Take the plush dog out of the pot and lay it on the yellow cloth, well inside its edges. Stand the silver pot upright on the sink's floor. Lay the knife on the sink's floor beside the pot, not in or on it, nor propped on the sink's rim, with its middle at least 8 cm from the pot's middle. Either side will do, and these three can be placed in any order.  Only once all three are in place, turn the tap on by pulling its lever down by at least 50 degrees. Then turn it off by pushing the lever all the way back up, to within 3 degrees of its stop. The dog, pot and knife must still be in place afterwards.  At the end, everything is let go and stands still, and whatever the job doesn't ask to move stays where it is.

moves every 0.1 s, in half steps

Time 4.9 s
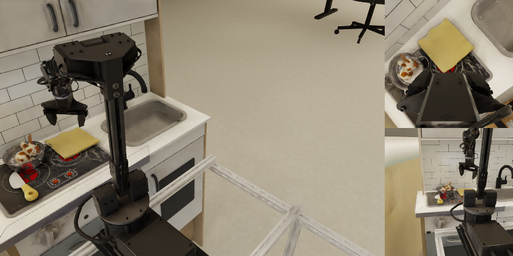C534 R425607410483594529402486488056

R488510489502506507491
R476518479505512516491
R456538459507518528495
R436554445508524536500
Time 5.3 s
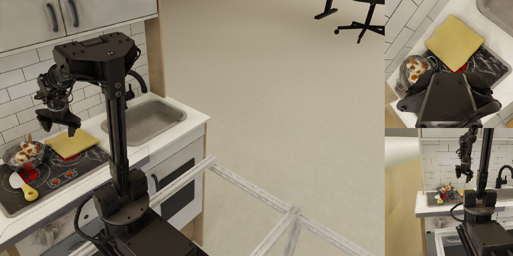C534 R418612405473589536405470503048

R434556445498520529500
R438552453492516521500
R444536478482514504500
R448518493473510490500
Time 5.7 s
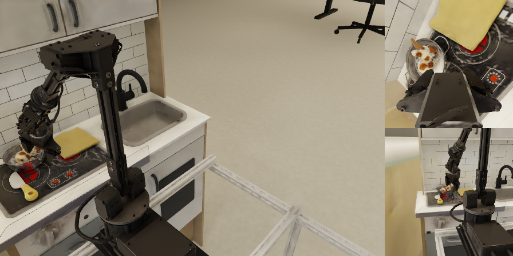C534 R408622397470590532409463520048

R443496520464514475500
R439480535458514466500
R447482538463512470500
R456486535469510474500
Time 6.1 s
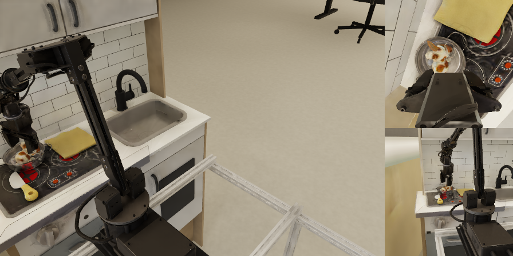C534 R397619401494600507406492534048

R475500526480508483500
R483512520492504491500
R494508508495502496500
R496502505
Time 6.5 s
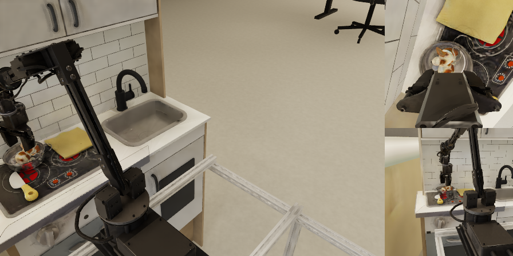C534 R394621403501600500407501536048

R496496505
R498494503
R498494503
R499496504
R499496504
R499498504
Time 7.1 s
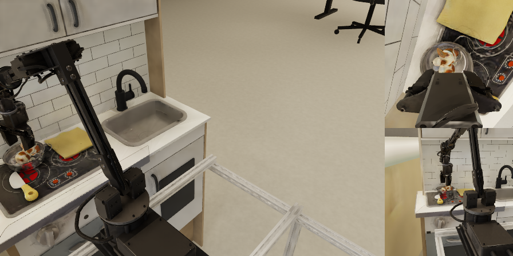C534 R394621404500600500407501537048

R499498502
hold
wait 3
R500522500
R500542500
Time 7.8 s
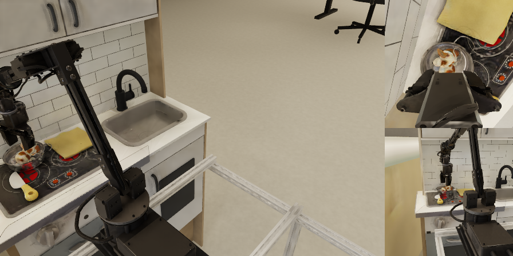C534 R394622404500600500407500537048

R501552498
R501552498
R505544496
R505534496
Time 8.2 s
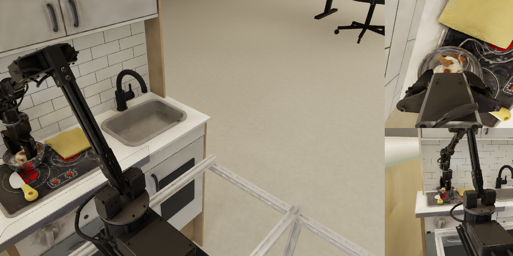C534 R393630405500600500407500537048

R502520497
R502510497
R503506500
R501506498
R501506498
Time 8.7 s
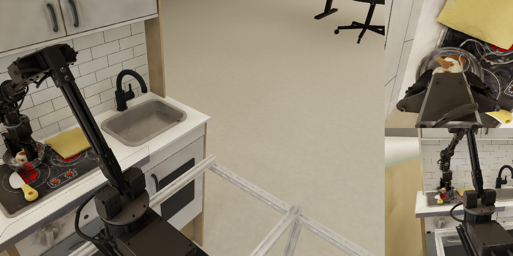C534 R393631405500600500407500537048

R501506498
R501504498
hold
hold
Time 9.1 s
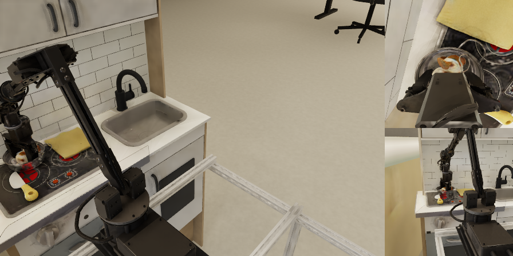C534 R393632404500600500407500537048

hold
hold
R501500498500500500472
R501500498501500498472
R500500500501500498483
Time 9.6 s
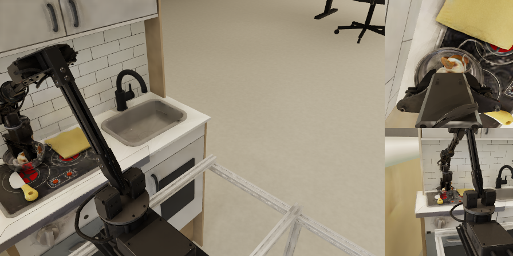C534 R394632404500600500407500537037

R500500500500498500483
R500498500500500500484
R500482500
R500464500
R500444500
R500434500
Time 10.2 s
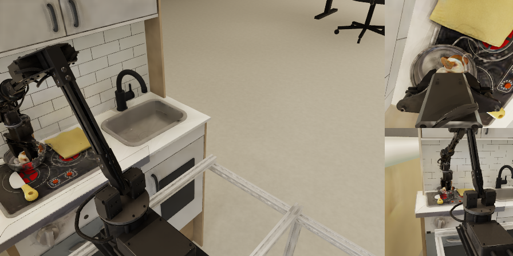C534 R396629403504600497407505537037

R496450502504500505490
R492474507504500505490
R495486504
R495488504
R496490502
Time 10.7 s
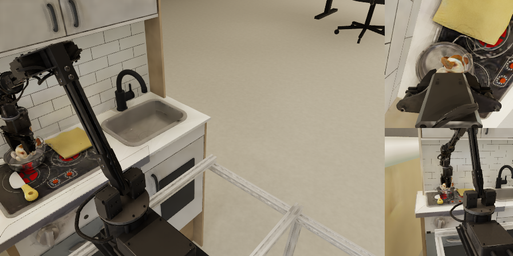C534 R395625403502600498407503537037

R496490502
R498492503
R499494502
R500496500
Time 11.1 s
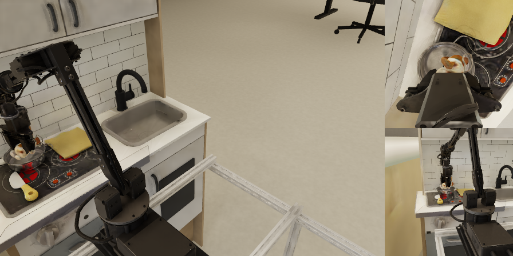C534 R395624404502600498407502537037

hold
hold
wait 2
R504490498504500505490
R510482497504500508490
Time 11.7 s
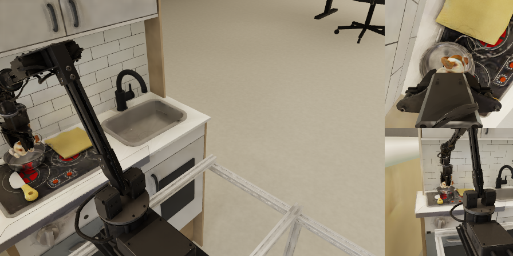C534 R395621404500600500407500537037

R518506493508500519490
R527542490514500525490
R538558489510502523490
R537556490509502522490
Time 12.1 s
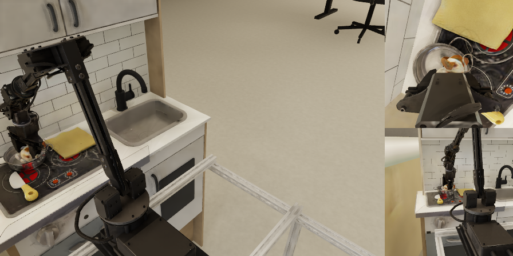C534 R398626403480597511409477535037

R533536502505504516490
R538526509500504507490
R543498532495504496490
R543472552491502488490
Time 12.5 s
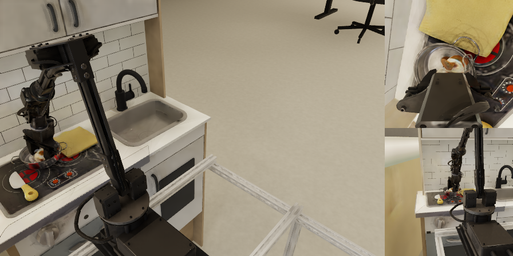C534 R406629406478597509410477536037

R548478566487502478490
R543482582489500474490
R538498573492498474490
R536518559491500476490
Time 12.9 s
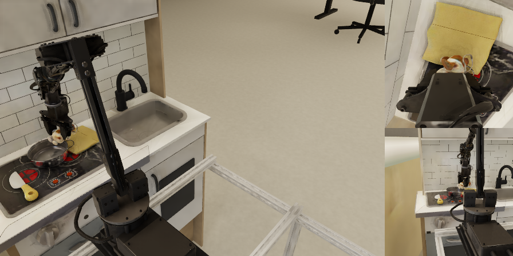C534 R413624420494600502407493537037

R524534535492500484490
R513542520494500491490
R510540507496498495490
R505532504
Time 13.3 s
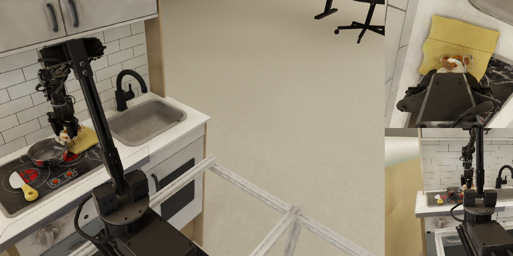C534 R415627423498600500407498537037

R506528499
R504522501
R504520501
R504520501
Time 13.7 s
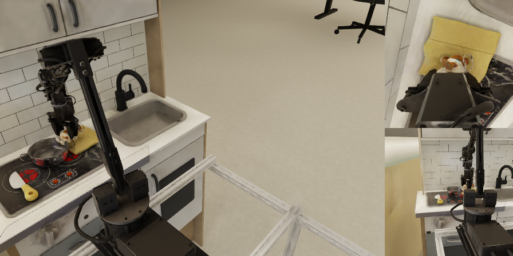C534 R415628424498600500407498537037

R504520501
R504520501
R504516501
R501510498
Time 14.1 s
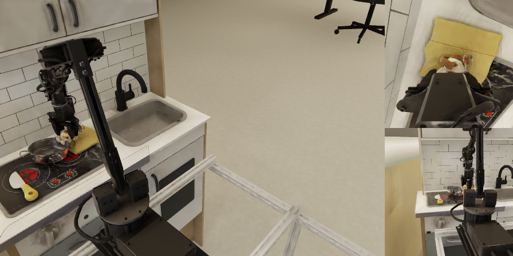C534 R415628425498600501407497537037

R502510497
R502508497
R500504497
hold
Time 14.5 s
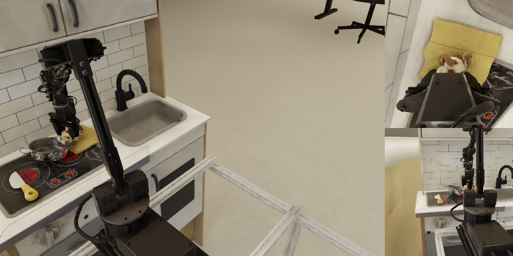C534 R415629425498600501407498537036

R502502497
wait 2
R501492498
R501482498
R503476500498502499490
R502470501
R502464507500506500490
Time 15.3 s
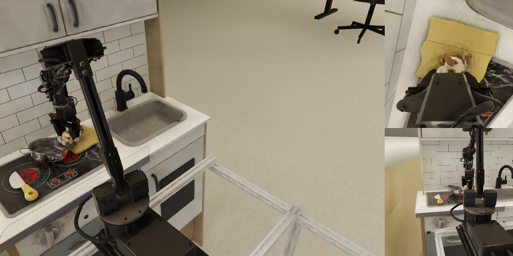C534 R416629424500600499407500537036

R503460512503510502490
R506466519506518502490
R508468526506524502490
R511472528505520504490
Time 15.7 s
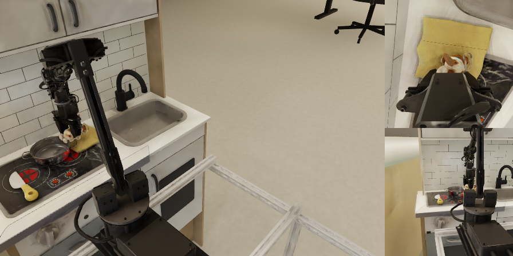C534 R417628425501600497411503545036

R511480528505516504490
R507482520505510504490
R502480511505506504490
R500478507505504504490
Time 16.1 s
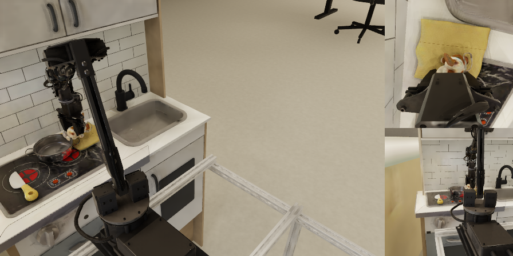C534 R419627427501600497414502550036

R498478509505502504490
R498478509505502504490
R498478509505504504490
R500482507
R499488504
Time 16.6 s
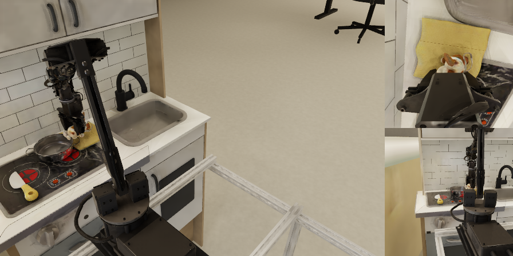C534 R419627428501600497414502551036

R499492502
R499494502
R499496502
hold
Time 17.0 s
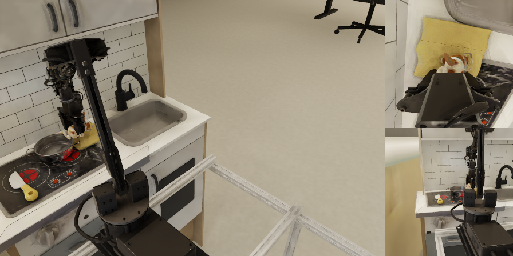C534 R419627428501600497414502551036

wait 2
R500486500
R500472500
R502470507
R504474511
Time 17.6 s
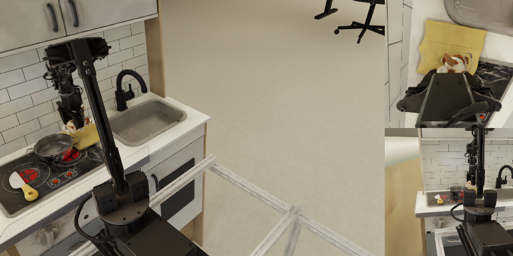C534 R420622429501600497415502552036

R510488520
R515498526
R510516520
R505532506
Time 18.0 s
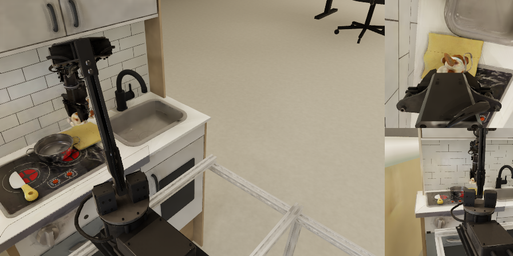C534 R422620433499600500416500554036

R500542500
R498546496
R498546496
R501546496
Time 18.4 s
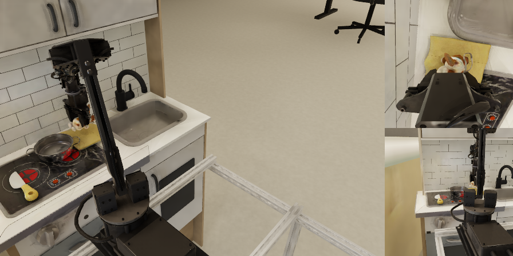C534 R421626435498600501416498554036

R502540491497496498490
R502532491
R500522493
R501516496
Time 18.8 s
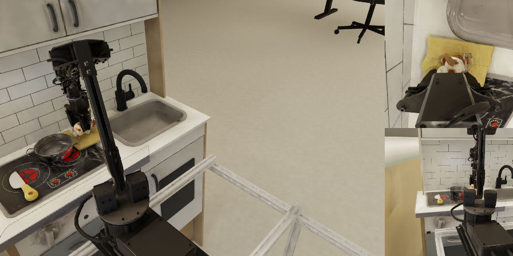C534 R421629435499600501416498554036

R502514494
R500512493
R499512494
R499514494
R501508496
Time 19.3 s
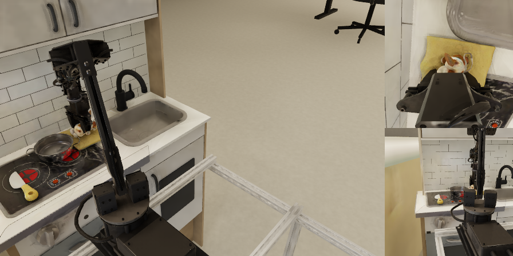C534 R421630434499600500415499553036

R501506496
R500504497
hold
hold
R500500500500500500517
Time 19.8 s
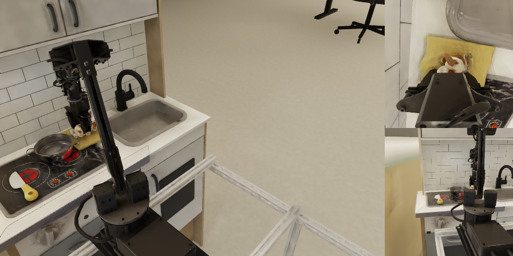C534 R421630434499600500415499553038

R502500501500500500517
R500480500500500500512
R500460500
R498440496
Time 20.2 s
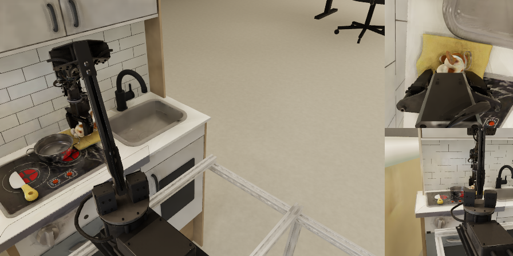C534 R422629433501600497415502553051

R494430491503504500500
R488438469513512500500
R482454447519518502500
R475472409526524502500
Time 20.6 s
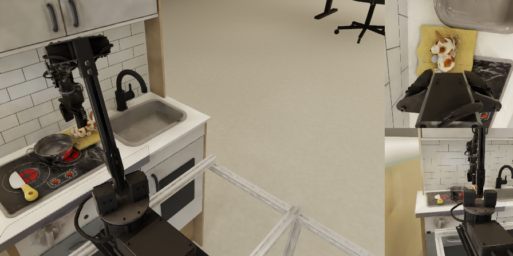C534 R421620428502600503420500560051

R475486386530534500500
R479498394526528502500
R483506415523520502500
R491518448515510504500
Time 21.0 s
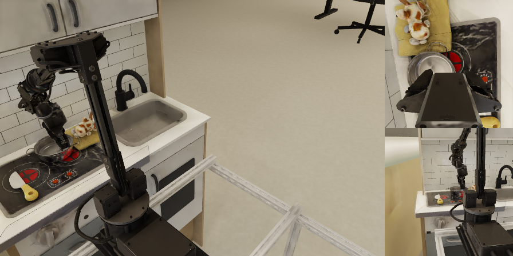C534 R418621408507597522435488575051

R493524472508502503500
R497512490
hold
R497496500
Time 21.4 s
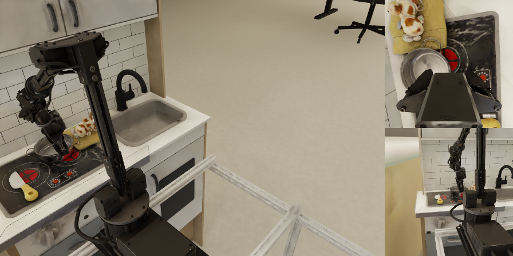C534 R418624405506597525436485575051

R497496500
R497496500
hold
hold
R500514500500502500484
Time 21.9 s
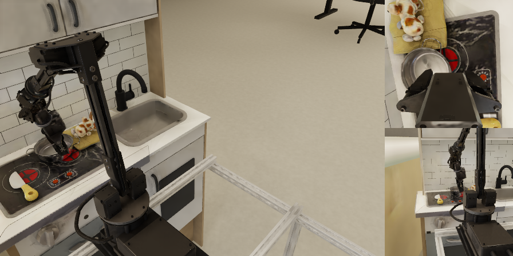C534 R417624405505597526437484576048

R500530500500502500484
R501534498500500500491
R502540497
R502532497
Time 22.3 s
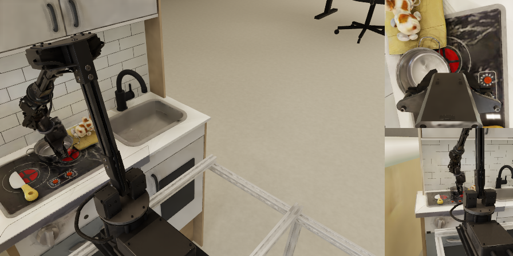C534 R417629406504596527437482576036

R501524498
R501512498
R501506498
hold
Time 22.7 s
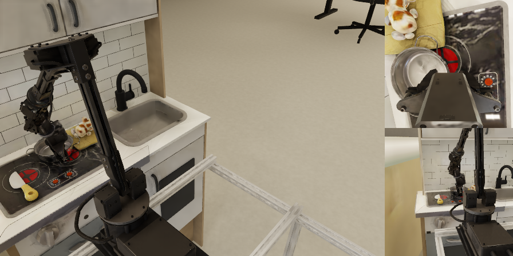C534 R417631406505596526437482576036

R501504498
R501504498
R503504500
R501504498
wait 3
R500500500500500500464
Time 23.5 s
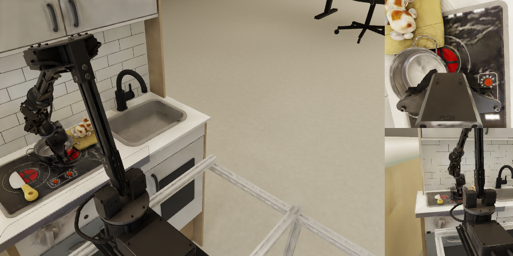C534 R417631406505596526437483576029

R500500500500500500464
R500500500500500500479
R500500500500500500494
R500500500500500500494
R500500500500500500494
R501484498
R501468498
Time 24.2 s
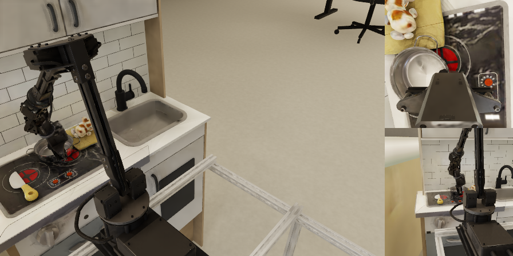C534 R417631405506596526437483576007

R501454496
R500446493
R497460498
R496480499
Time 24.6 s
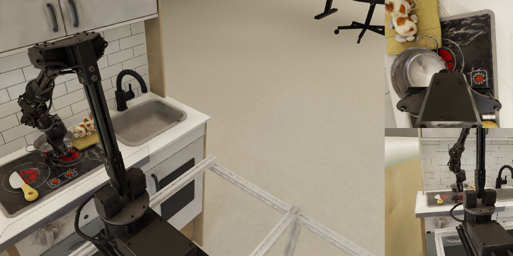C534 R419626404508596525436485576007

R497492500
R497490500
R496490499
R497492500
R497492500
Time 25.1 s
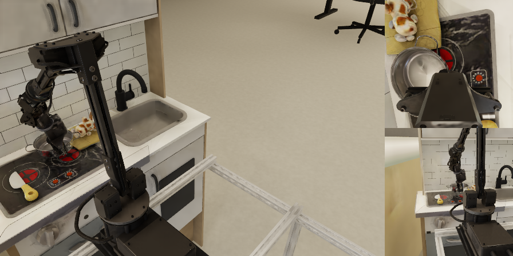C534 R419625404507597525436485576007

R499494502
hold
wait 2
R506484499
R510468497500498500494
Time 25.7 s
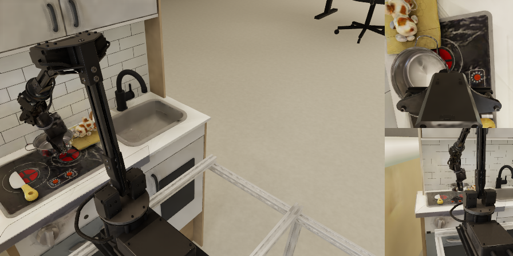C534 R420623403508597524436486575007

R530460513504486505494
R550458527506476509494
R581466548507470510494
R605476563509462512494
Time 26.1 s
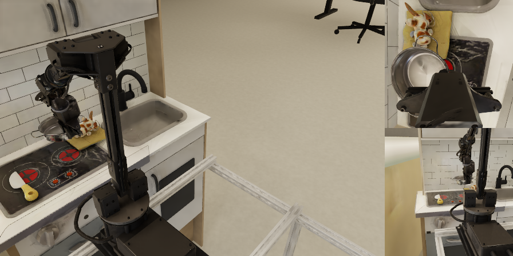C534 R426615408496596527422481559007

R614490578509464512494
R613502582508468509494
R611520588508468506494
R606530589506468505494
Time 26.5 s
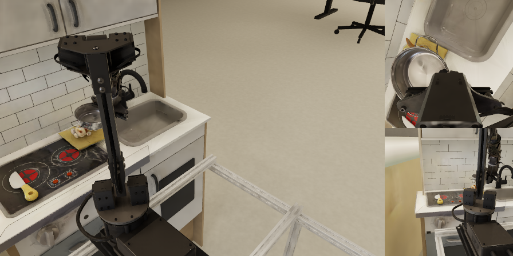C534 R449615425477593528408470524007

R595542593503466500494
R588552593502464497494
R559570581499460492494
R539580574495460486494
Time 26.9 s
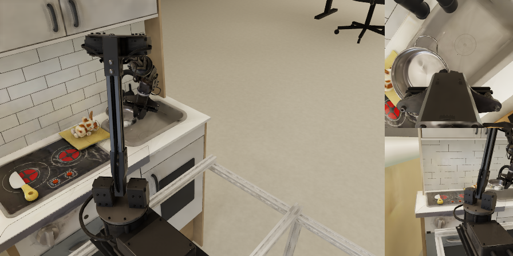C534 R463624443473593525404473495007

R520588560492460484494
R507592548492464484494
R500586527494476488494
R498580513495486494494
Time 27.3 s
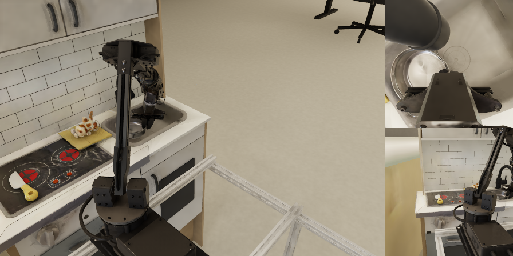C534 R464640451476596515405480476007

R499564504496492495494
R504552505
R503536500
R501524498
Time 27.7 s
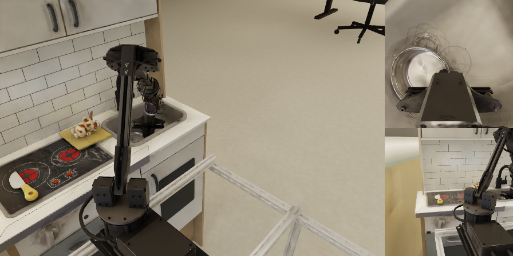C534 R465647452477596513405481474007

R500516500
R502510501
R503510500
R500508500
R500508500
R503510500
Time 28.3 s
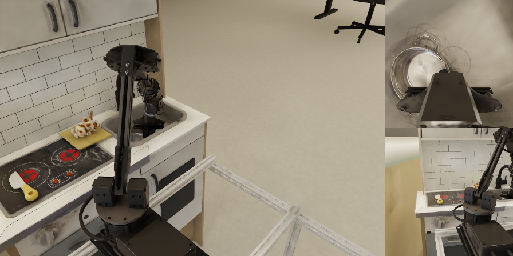C534 R465648452477596514405482474007

R501508498
R500506497
R500504497
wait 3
R500502500499500502540
R501502498499500502540
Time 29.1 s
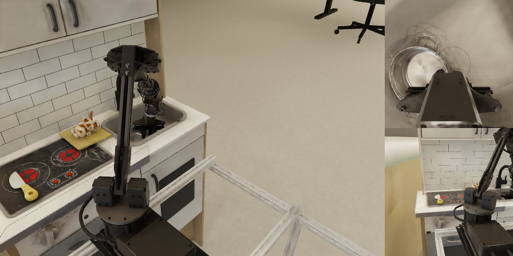C534 R465649452477596514405482473025

R500480500500500500540
R500454503500502500520
R498442493500506500507
R494432491503508500500
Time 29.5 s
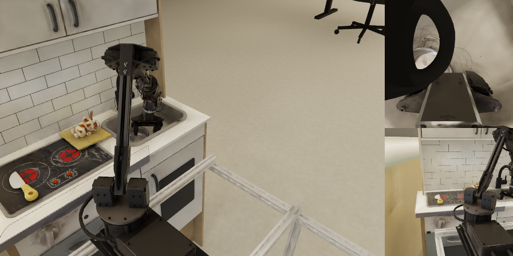C534 R464643453478596515405482475055

R479442474501522498500
R468464453497538498500
R450472457490546497500
R442468474487554498500
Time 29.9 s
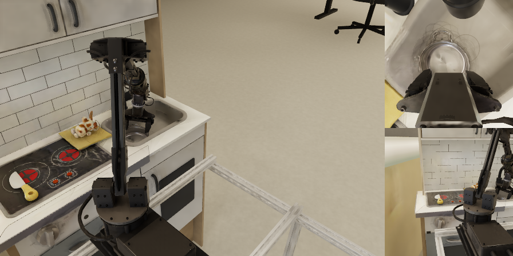C534 R457637446485598516402484507055

R434462495482562494500
R428458506473568492500
R431460519479558492500
R444468518484548491500
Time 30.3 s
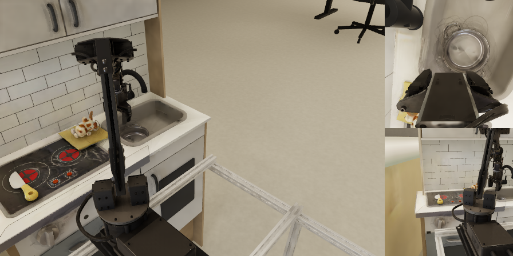C534 R446629447494600507413491548055

R460492507486536492500
R468500503492526494500
R476518492495514496500
R482534487497506498500
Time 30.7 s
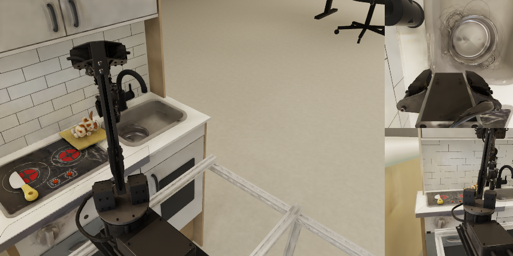C534 R438630447499600500425499566055

R490534487
R491530488
R497524488
R498518489
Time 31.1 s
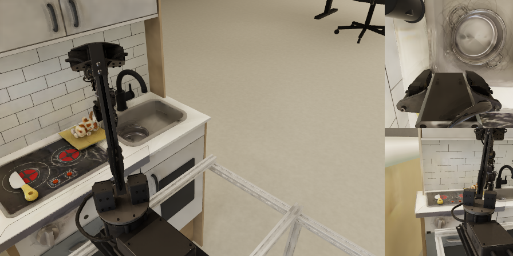C534 R436633447499600501425498566055

R497514488
R496512485
R492512481
R490512477
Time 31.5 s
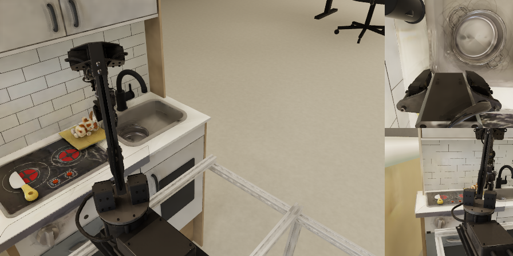C534 R436633447499600504425497566055

R488512473
R486512469493500500500
R484512468491500498500
R484514468491500498500
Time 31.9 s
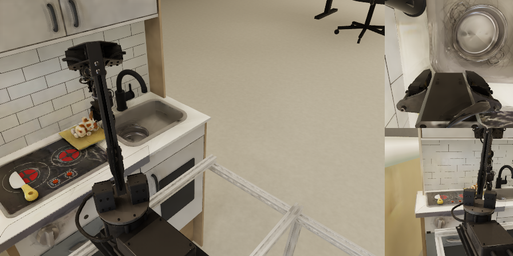C534 R435633445500600504425497566055

R489514474493500500500
R496512479493502500500
R496514479493502500500
R496512482493502500500
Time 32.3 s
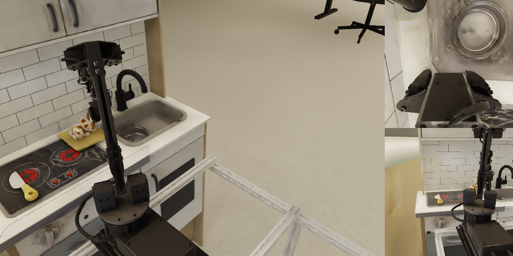C534 R434633445500600504424497565055

R496512482493502500500
R497512480493502500500
R496510485493502500500
R498510489
R499508492
R500508493
R499506494
R500506493
R500508493
R498506496
R498504496
R499506494
R499506494
R499506494
R499506494
R499504494
R496502492
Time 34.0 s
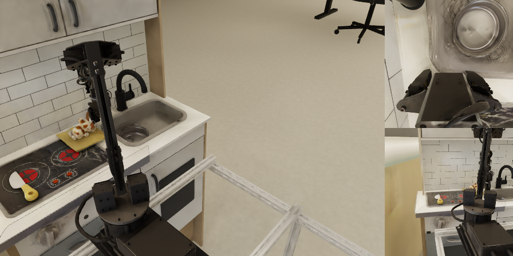C534 R434633444499600504425497566055

R494500491
R491500486
R489500484
R487502480
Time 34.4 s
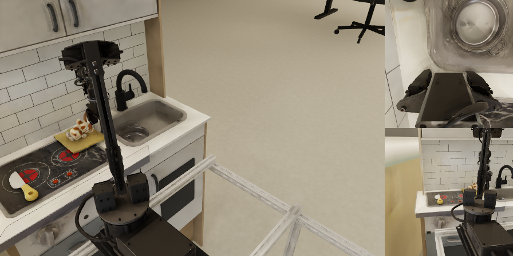C534 R432633441499600502425498567055

R486502482
R489502482
R489494492
R487494490
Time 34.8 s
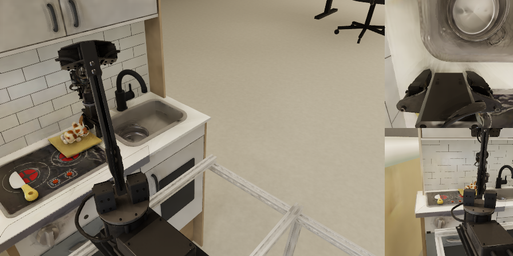C534 R430635437500600500426500568055

R489494492
R495494496
R499492502
R499494504
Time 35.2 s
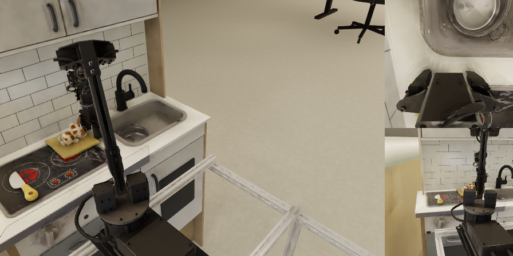C534 R428635436500600500426500567055

R499494504
R499494504
R499494504
R500494503
R500496503
R499496504
R500496503
R500496503
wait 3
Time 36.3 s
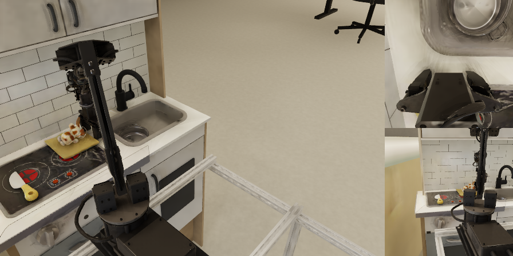C534 R428635436500600500426500567055

R516486509503498500486
R529474514503498500486
R550456497502494501492
R564442478500488500500
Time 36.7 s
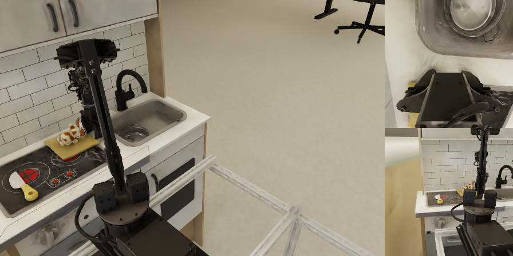C534 R430634434500600498422502562042

R561436458503478502500
R551444438503466502500
R521458418503452502500
R496464405504438501500
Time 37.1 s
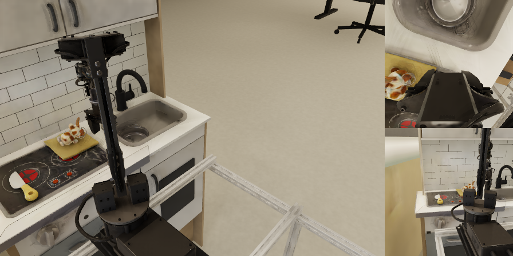C534 R441624421501600496409503541042

R462472397506426502500
R439478392505418504500
R420484393505414504500
R411490399504416505500
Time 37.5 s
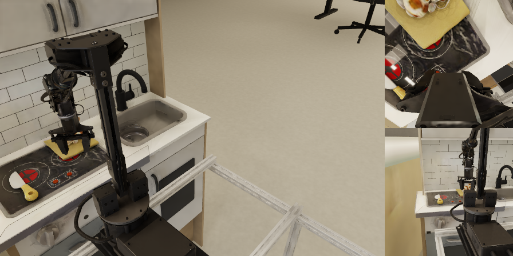C534 R428621396503600497403502477042

R405496409502422504500
R403502415503426502500
R415510434504440505500
R430520450502458504500
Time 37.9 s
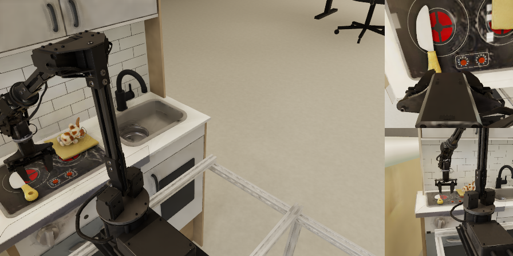C534 R412623378503600498424501435042

R454524475502476504500
R470528493502490504500
R483516502
R491502506
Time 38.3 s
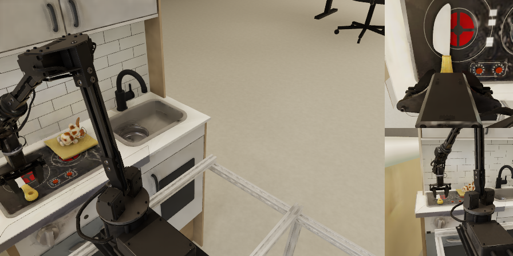C534 R408628376503600498429501429042

R491494508
R492496507
R491494508
R491494508
R492496507
R496498505
R498498503
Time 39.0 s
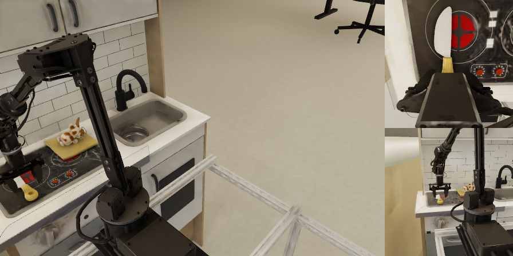C534 R407628376502600499429500429042

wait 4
R500516500
R500536500
R504540498
R507532498
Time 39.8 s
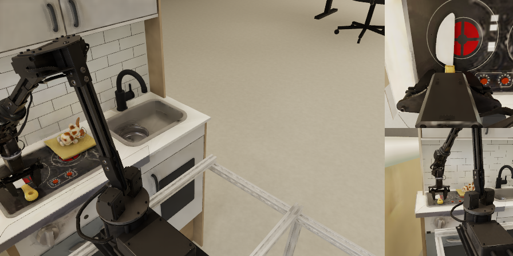C534 R405632377499600500429499429042

R505518496
R508510496
R508506496
R507504498
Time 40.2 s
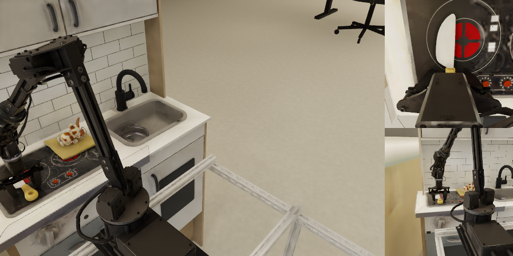C534 R405633377498600500429499429042

R510504497
R510504497
R507504498
R504502498
hold
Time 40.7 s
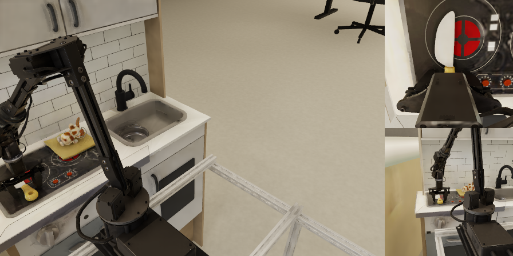C534 R405633377499600500429499429042

hold
hold
hold
R500500500498498499467
R499500502500500500467
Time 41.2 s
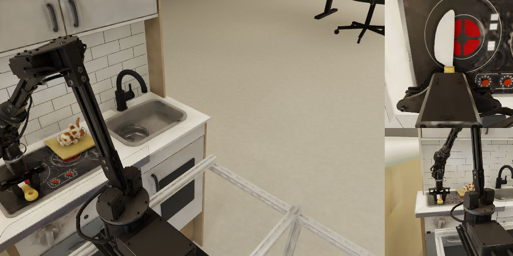C534 R406634377500600500430500429029

R500500500500500500480
R498498499500500500487
R500500500500500500487
R500500500500500500487
R500484500
R500468500
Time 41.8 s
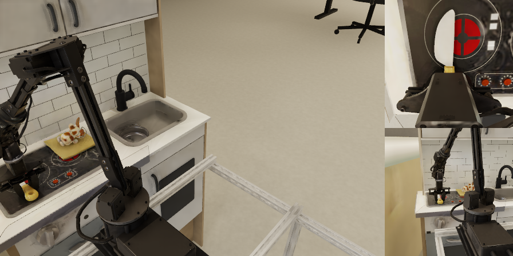C534 R406634377500600500430500429022

R502454501
R502448504
R499464504
R493482502
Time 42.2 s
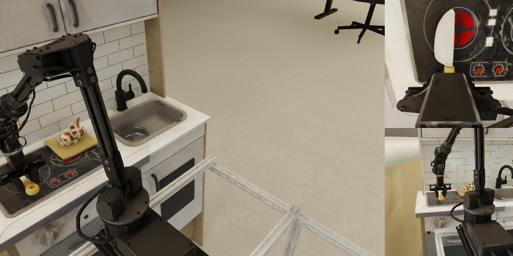C534 R409628376503600498430501429022

R493490502
R495490504
R495490504
R493490502
R496494502
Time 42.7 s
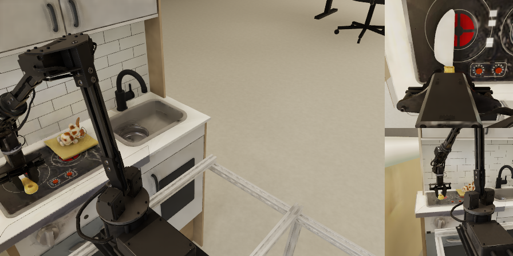C534 R408627376503600499430501429022

R499496502
hold
hold
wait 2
R514488508499502502490
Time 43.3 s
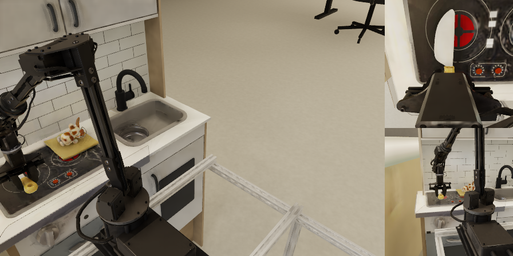C534 R408627376502600499430500428022

R527476518499504504490
R560474543499516512490
R584478558497526518490
R605486573494536521490
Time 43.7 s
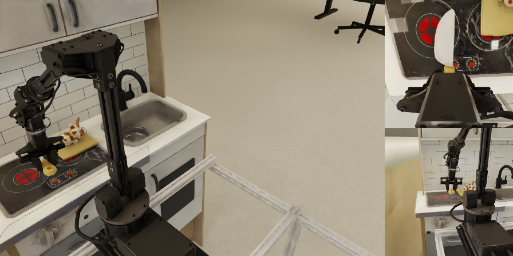C534 R419621386492600497424492435022

R605488581494538525490
R604496588491542526490
R603502592488542523490
R599508594484538521490
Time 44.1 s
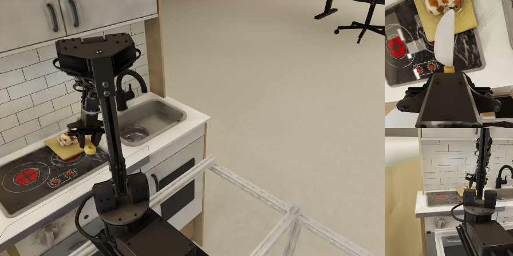C534 R439618403472596496414473456022

R594512598481536518490
R590516607482536517490
R585518606482532517490
R580520607488526513490
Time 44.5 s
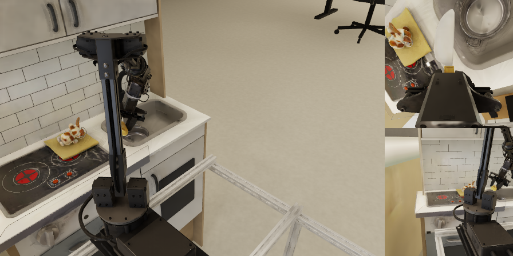C534 R454619422461592493411460476022

R576524609492524511490
R570532607496518502490
R567540605498512493490
R551556588501500476490
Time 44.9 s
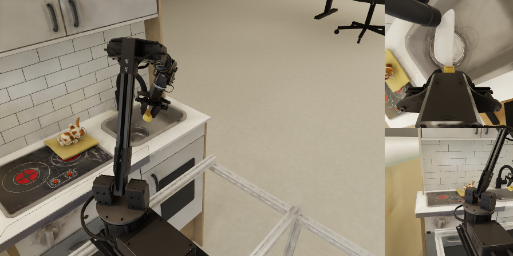C534 R469624446460592497409460486022

R543568577506492459490
R524576555506484452490
R511584546507480450490
R495580526502484467490
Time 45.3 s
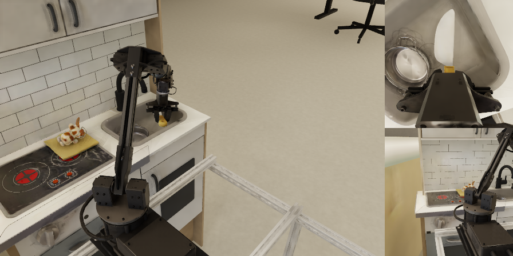C534 R476638457492600498404492475022

R494580515500490480490
R498566506500496490490
R499556502
R500538500
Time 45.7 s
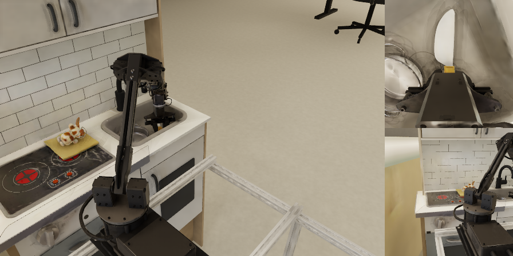C534 R475648458498600498404498471022

R500526500
R500516500
R502510501
R502508501
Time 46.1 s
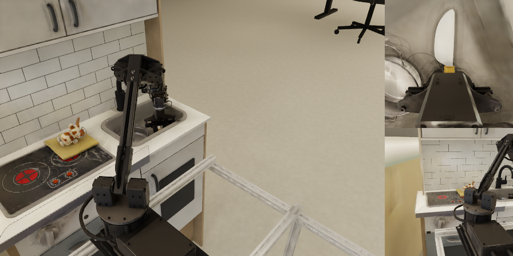C534 R475650458498600498404498471022

R500508500
R499508502
R500510500
R500506500
R500506500
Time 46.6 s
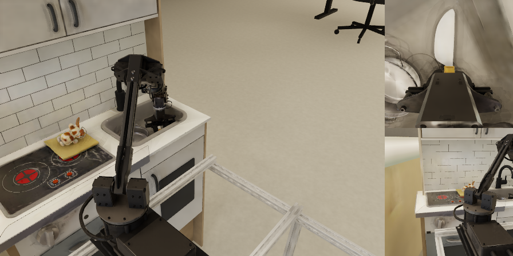C534 R476650458498600499404498471022

R501506498
hold
hold
hold
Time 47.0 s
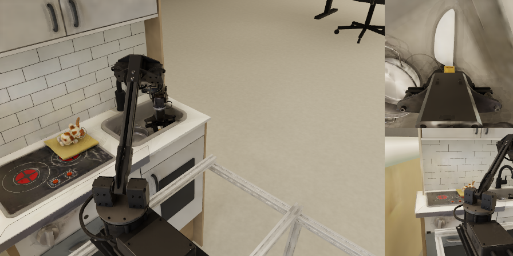C534 R476651458499600499404498472022

hold
hold
R500500500500500500528
R500500500500500500528
R500480500500500500520
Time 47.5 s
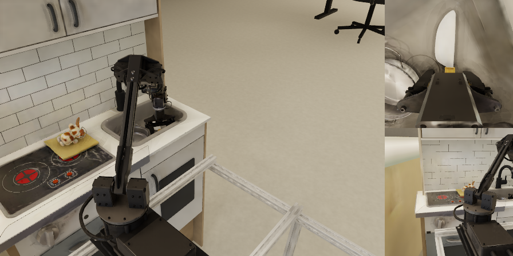C534 R475651458499600499404498471047

R500460500
R501428506512496511500
R500408510520492523500
R516400519526504535500
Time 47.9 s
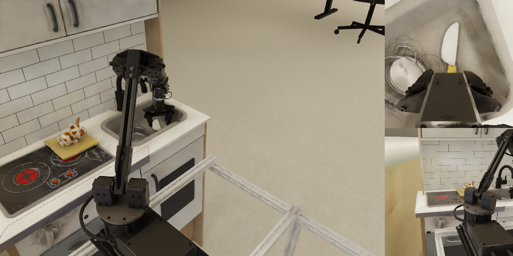C534 R474640461488599508406491468049

R533420520519518542500
R532438527506530542500
R524444538497536540500
R495444554492538537500
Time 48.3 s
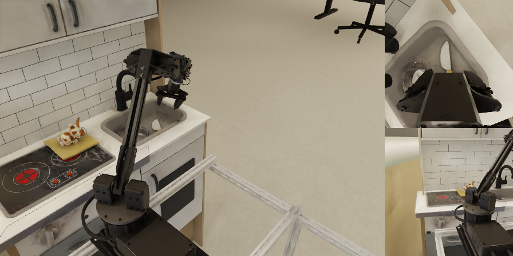C534 R481626467464592518407465491049

R473458552486538535500
R441464549487536530500
R416464542487534528500
R407472531489528522500
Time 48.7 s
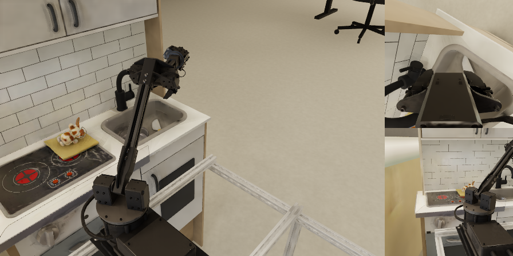C534 R471621477452585521418448523049

R409480522491520516500
R426484515494516511500
R443486513498512509500
R461486508500508507500
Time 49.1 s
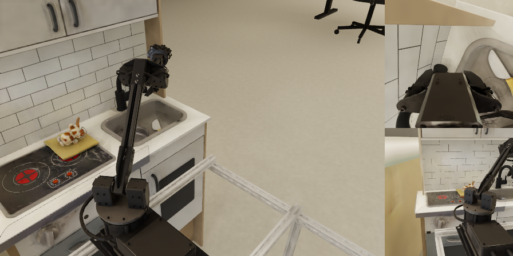C534 R458620479449583522425445535049

R474488505499504504500
R483488502
R492492501
R494492501
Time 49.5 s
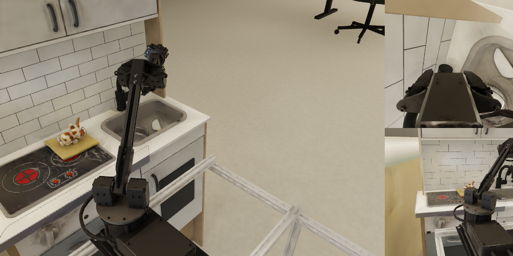C534 R456619480449583523426444537049

R492490501
R494490501
R493490500
R494494498
R496494499
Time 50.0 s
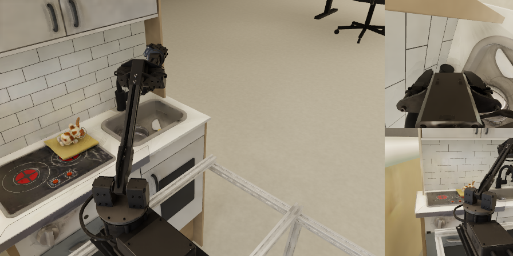C534 R456619480448583523426444536049

R498496499
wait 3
R494508505
R484518511
R484522511
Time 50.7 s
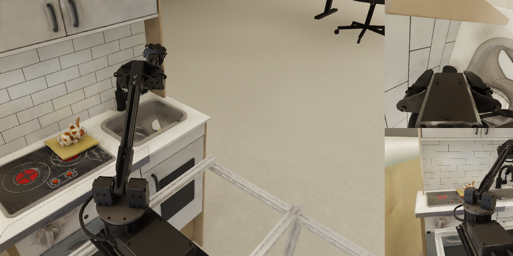C534 R454619481448582524426443536049

R488530506
R504524495500498503500
R517512488505498506500
R523512482505494514500
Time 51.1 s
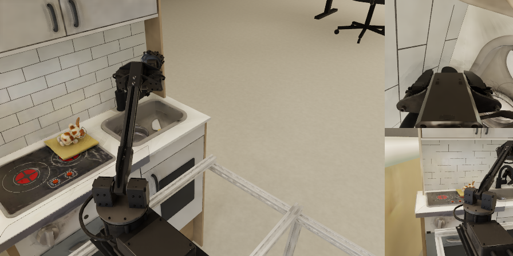C534 R451624481444580523427440533049

R530512480507490518500
R535518484508488523500
R536522485506488525500
R537528488505488526500
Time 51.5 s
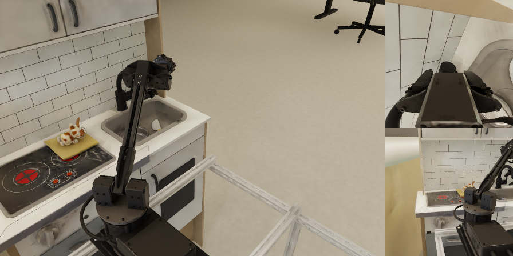C534 R454622479428565524438424518049

R529536484504488528500
R525544486502488524500
R523544490502490521500
R505526494497496500500
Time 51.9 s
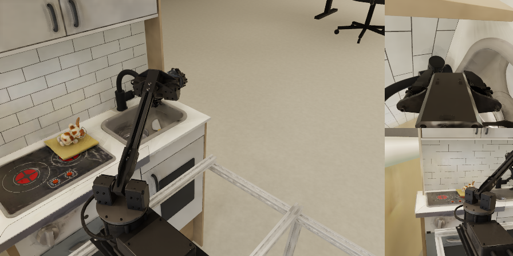C534 R457628476416551518451414512050

R489504494493502480500
R479486494491504468500
R476480495492506467500
R471478496495502474500
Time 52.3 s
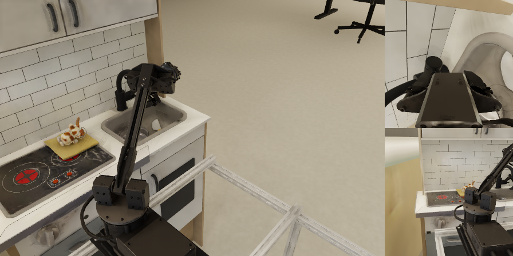C534 R455627476427566518436425519050

R472478497497502480500
R490488497500500487500
R500496497
hold
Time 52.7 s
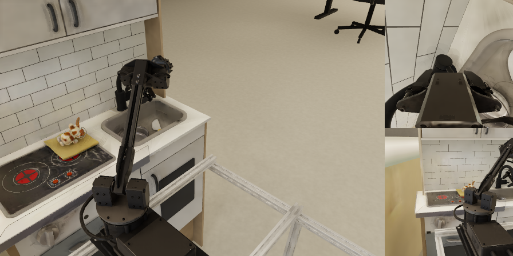C534 R452625476432571518432430520050

hold
hold
hold
hold
hold
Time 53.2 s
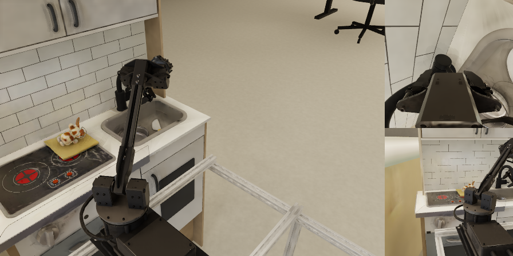C534 R452625475432572517431430520050

hold
hold
R500488503500504503470
R500474507501506506470
R493466512504508508483
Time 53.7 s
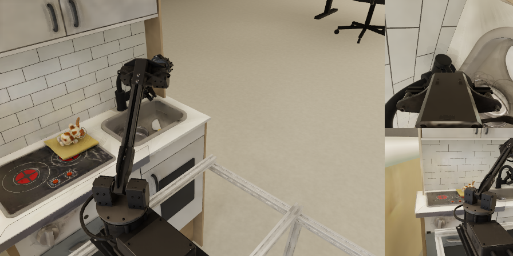C534 R453624475433572518431431522022

R485464516506508509500
R477464520506510512500
R470470523506510512500
R466474525507508510500
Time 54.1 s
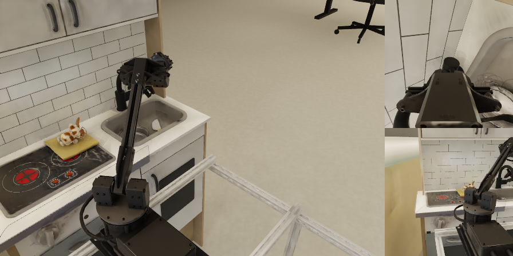C534 R451620478431568523437427528021

R464478525508504509500
R472486517507502508500
R478490509506500505500
R484494505
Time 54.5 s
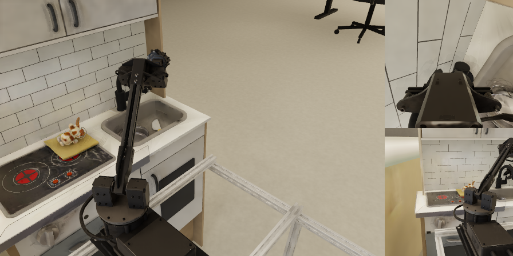C534 R449618480430566527440425527021

R484496505
R485496504
R485494504
R488494503
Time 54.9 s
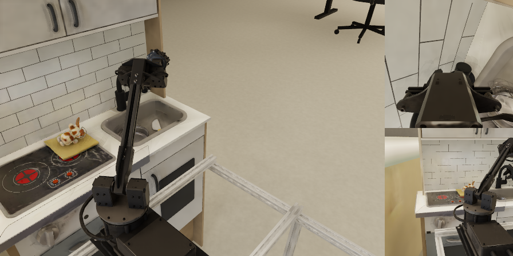C534 R449617481430566528440425527021

R489496502
R493496500
R493496500
R494498501
R494498501
hold
R497498500
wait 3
R514490498500500500509
R528480496500500500509
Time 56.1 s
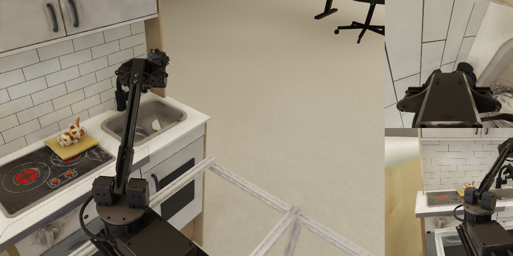C534 R449617481429565528441424527025

R552472491498500499505
R576468489
R587472490
R589478491501506496500
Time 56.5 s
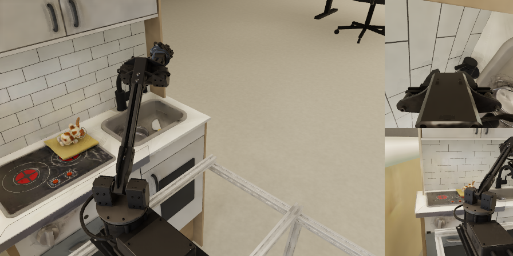C534 R452610479427563525441423524029

R578490493498506496500
R563496492498504496500
R548502493498504496500
R536508495496504495500
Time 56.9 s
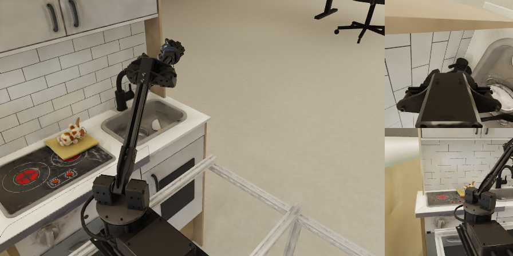C534 R459608479427563527442422524029

R534508495496504495500
R532508494495504496500
R532510494495504496500
R534510495496504495500
R524508495
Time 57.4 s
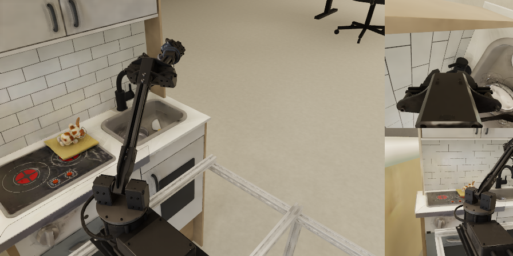C534 R460608479427563527442422524029

R517506498
R510504497
R504502498
hold
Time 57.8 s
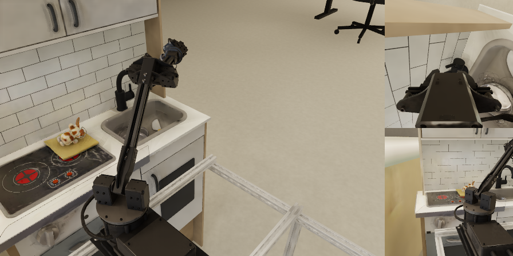C534 R462608479428564527442423525029

hold
hold
hold
hold
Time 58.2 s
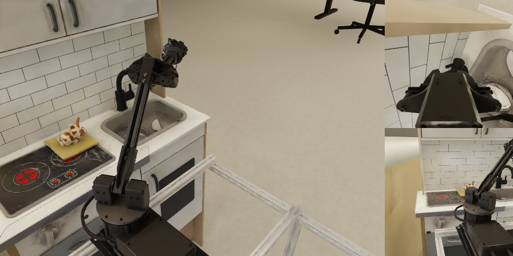C534 R462608479428564527441423525029

hold
hold
hold
hold
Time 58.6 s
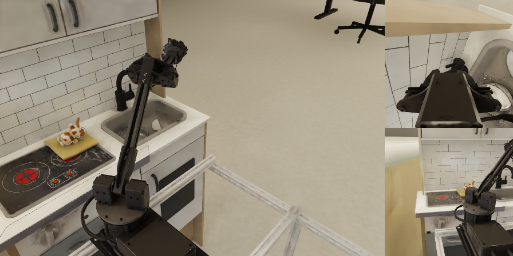C534 R462608479428564527441423525029

hold
hold
hold
hold
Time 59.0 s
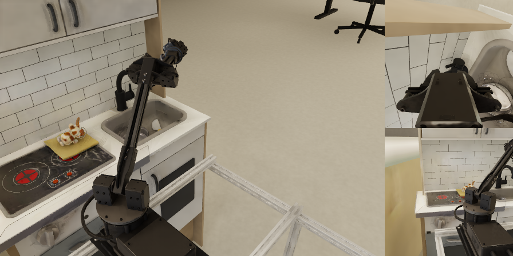C534 R462608479428564527441423525029

done
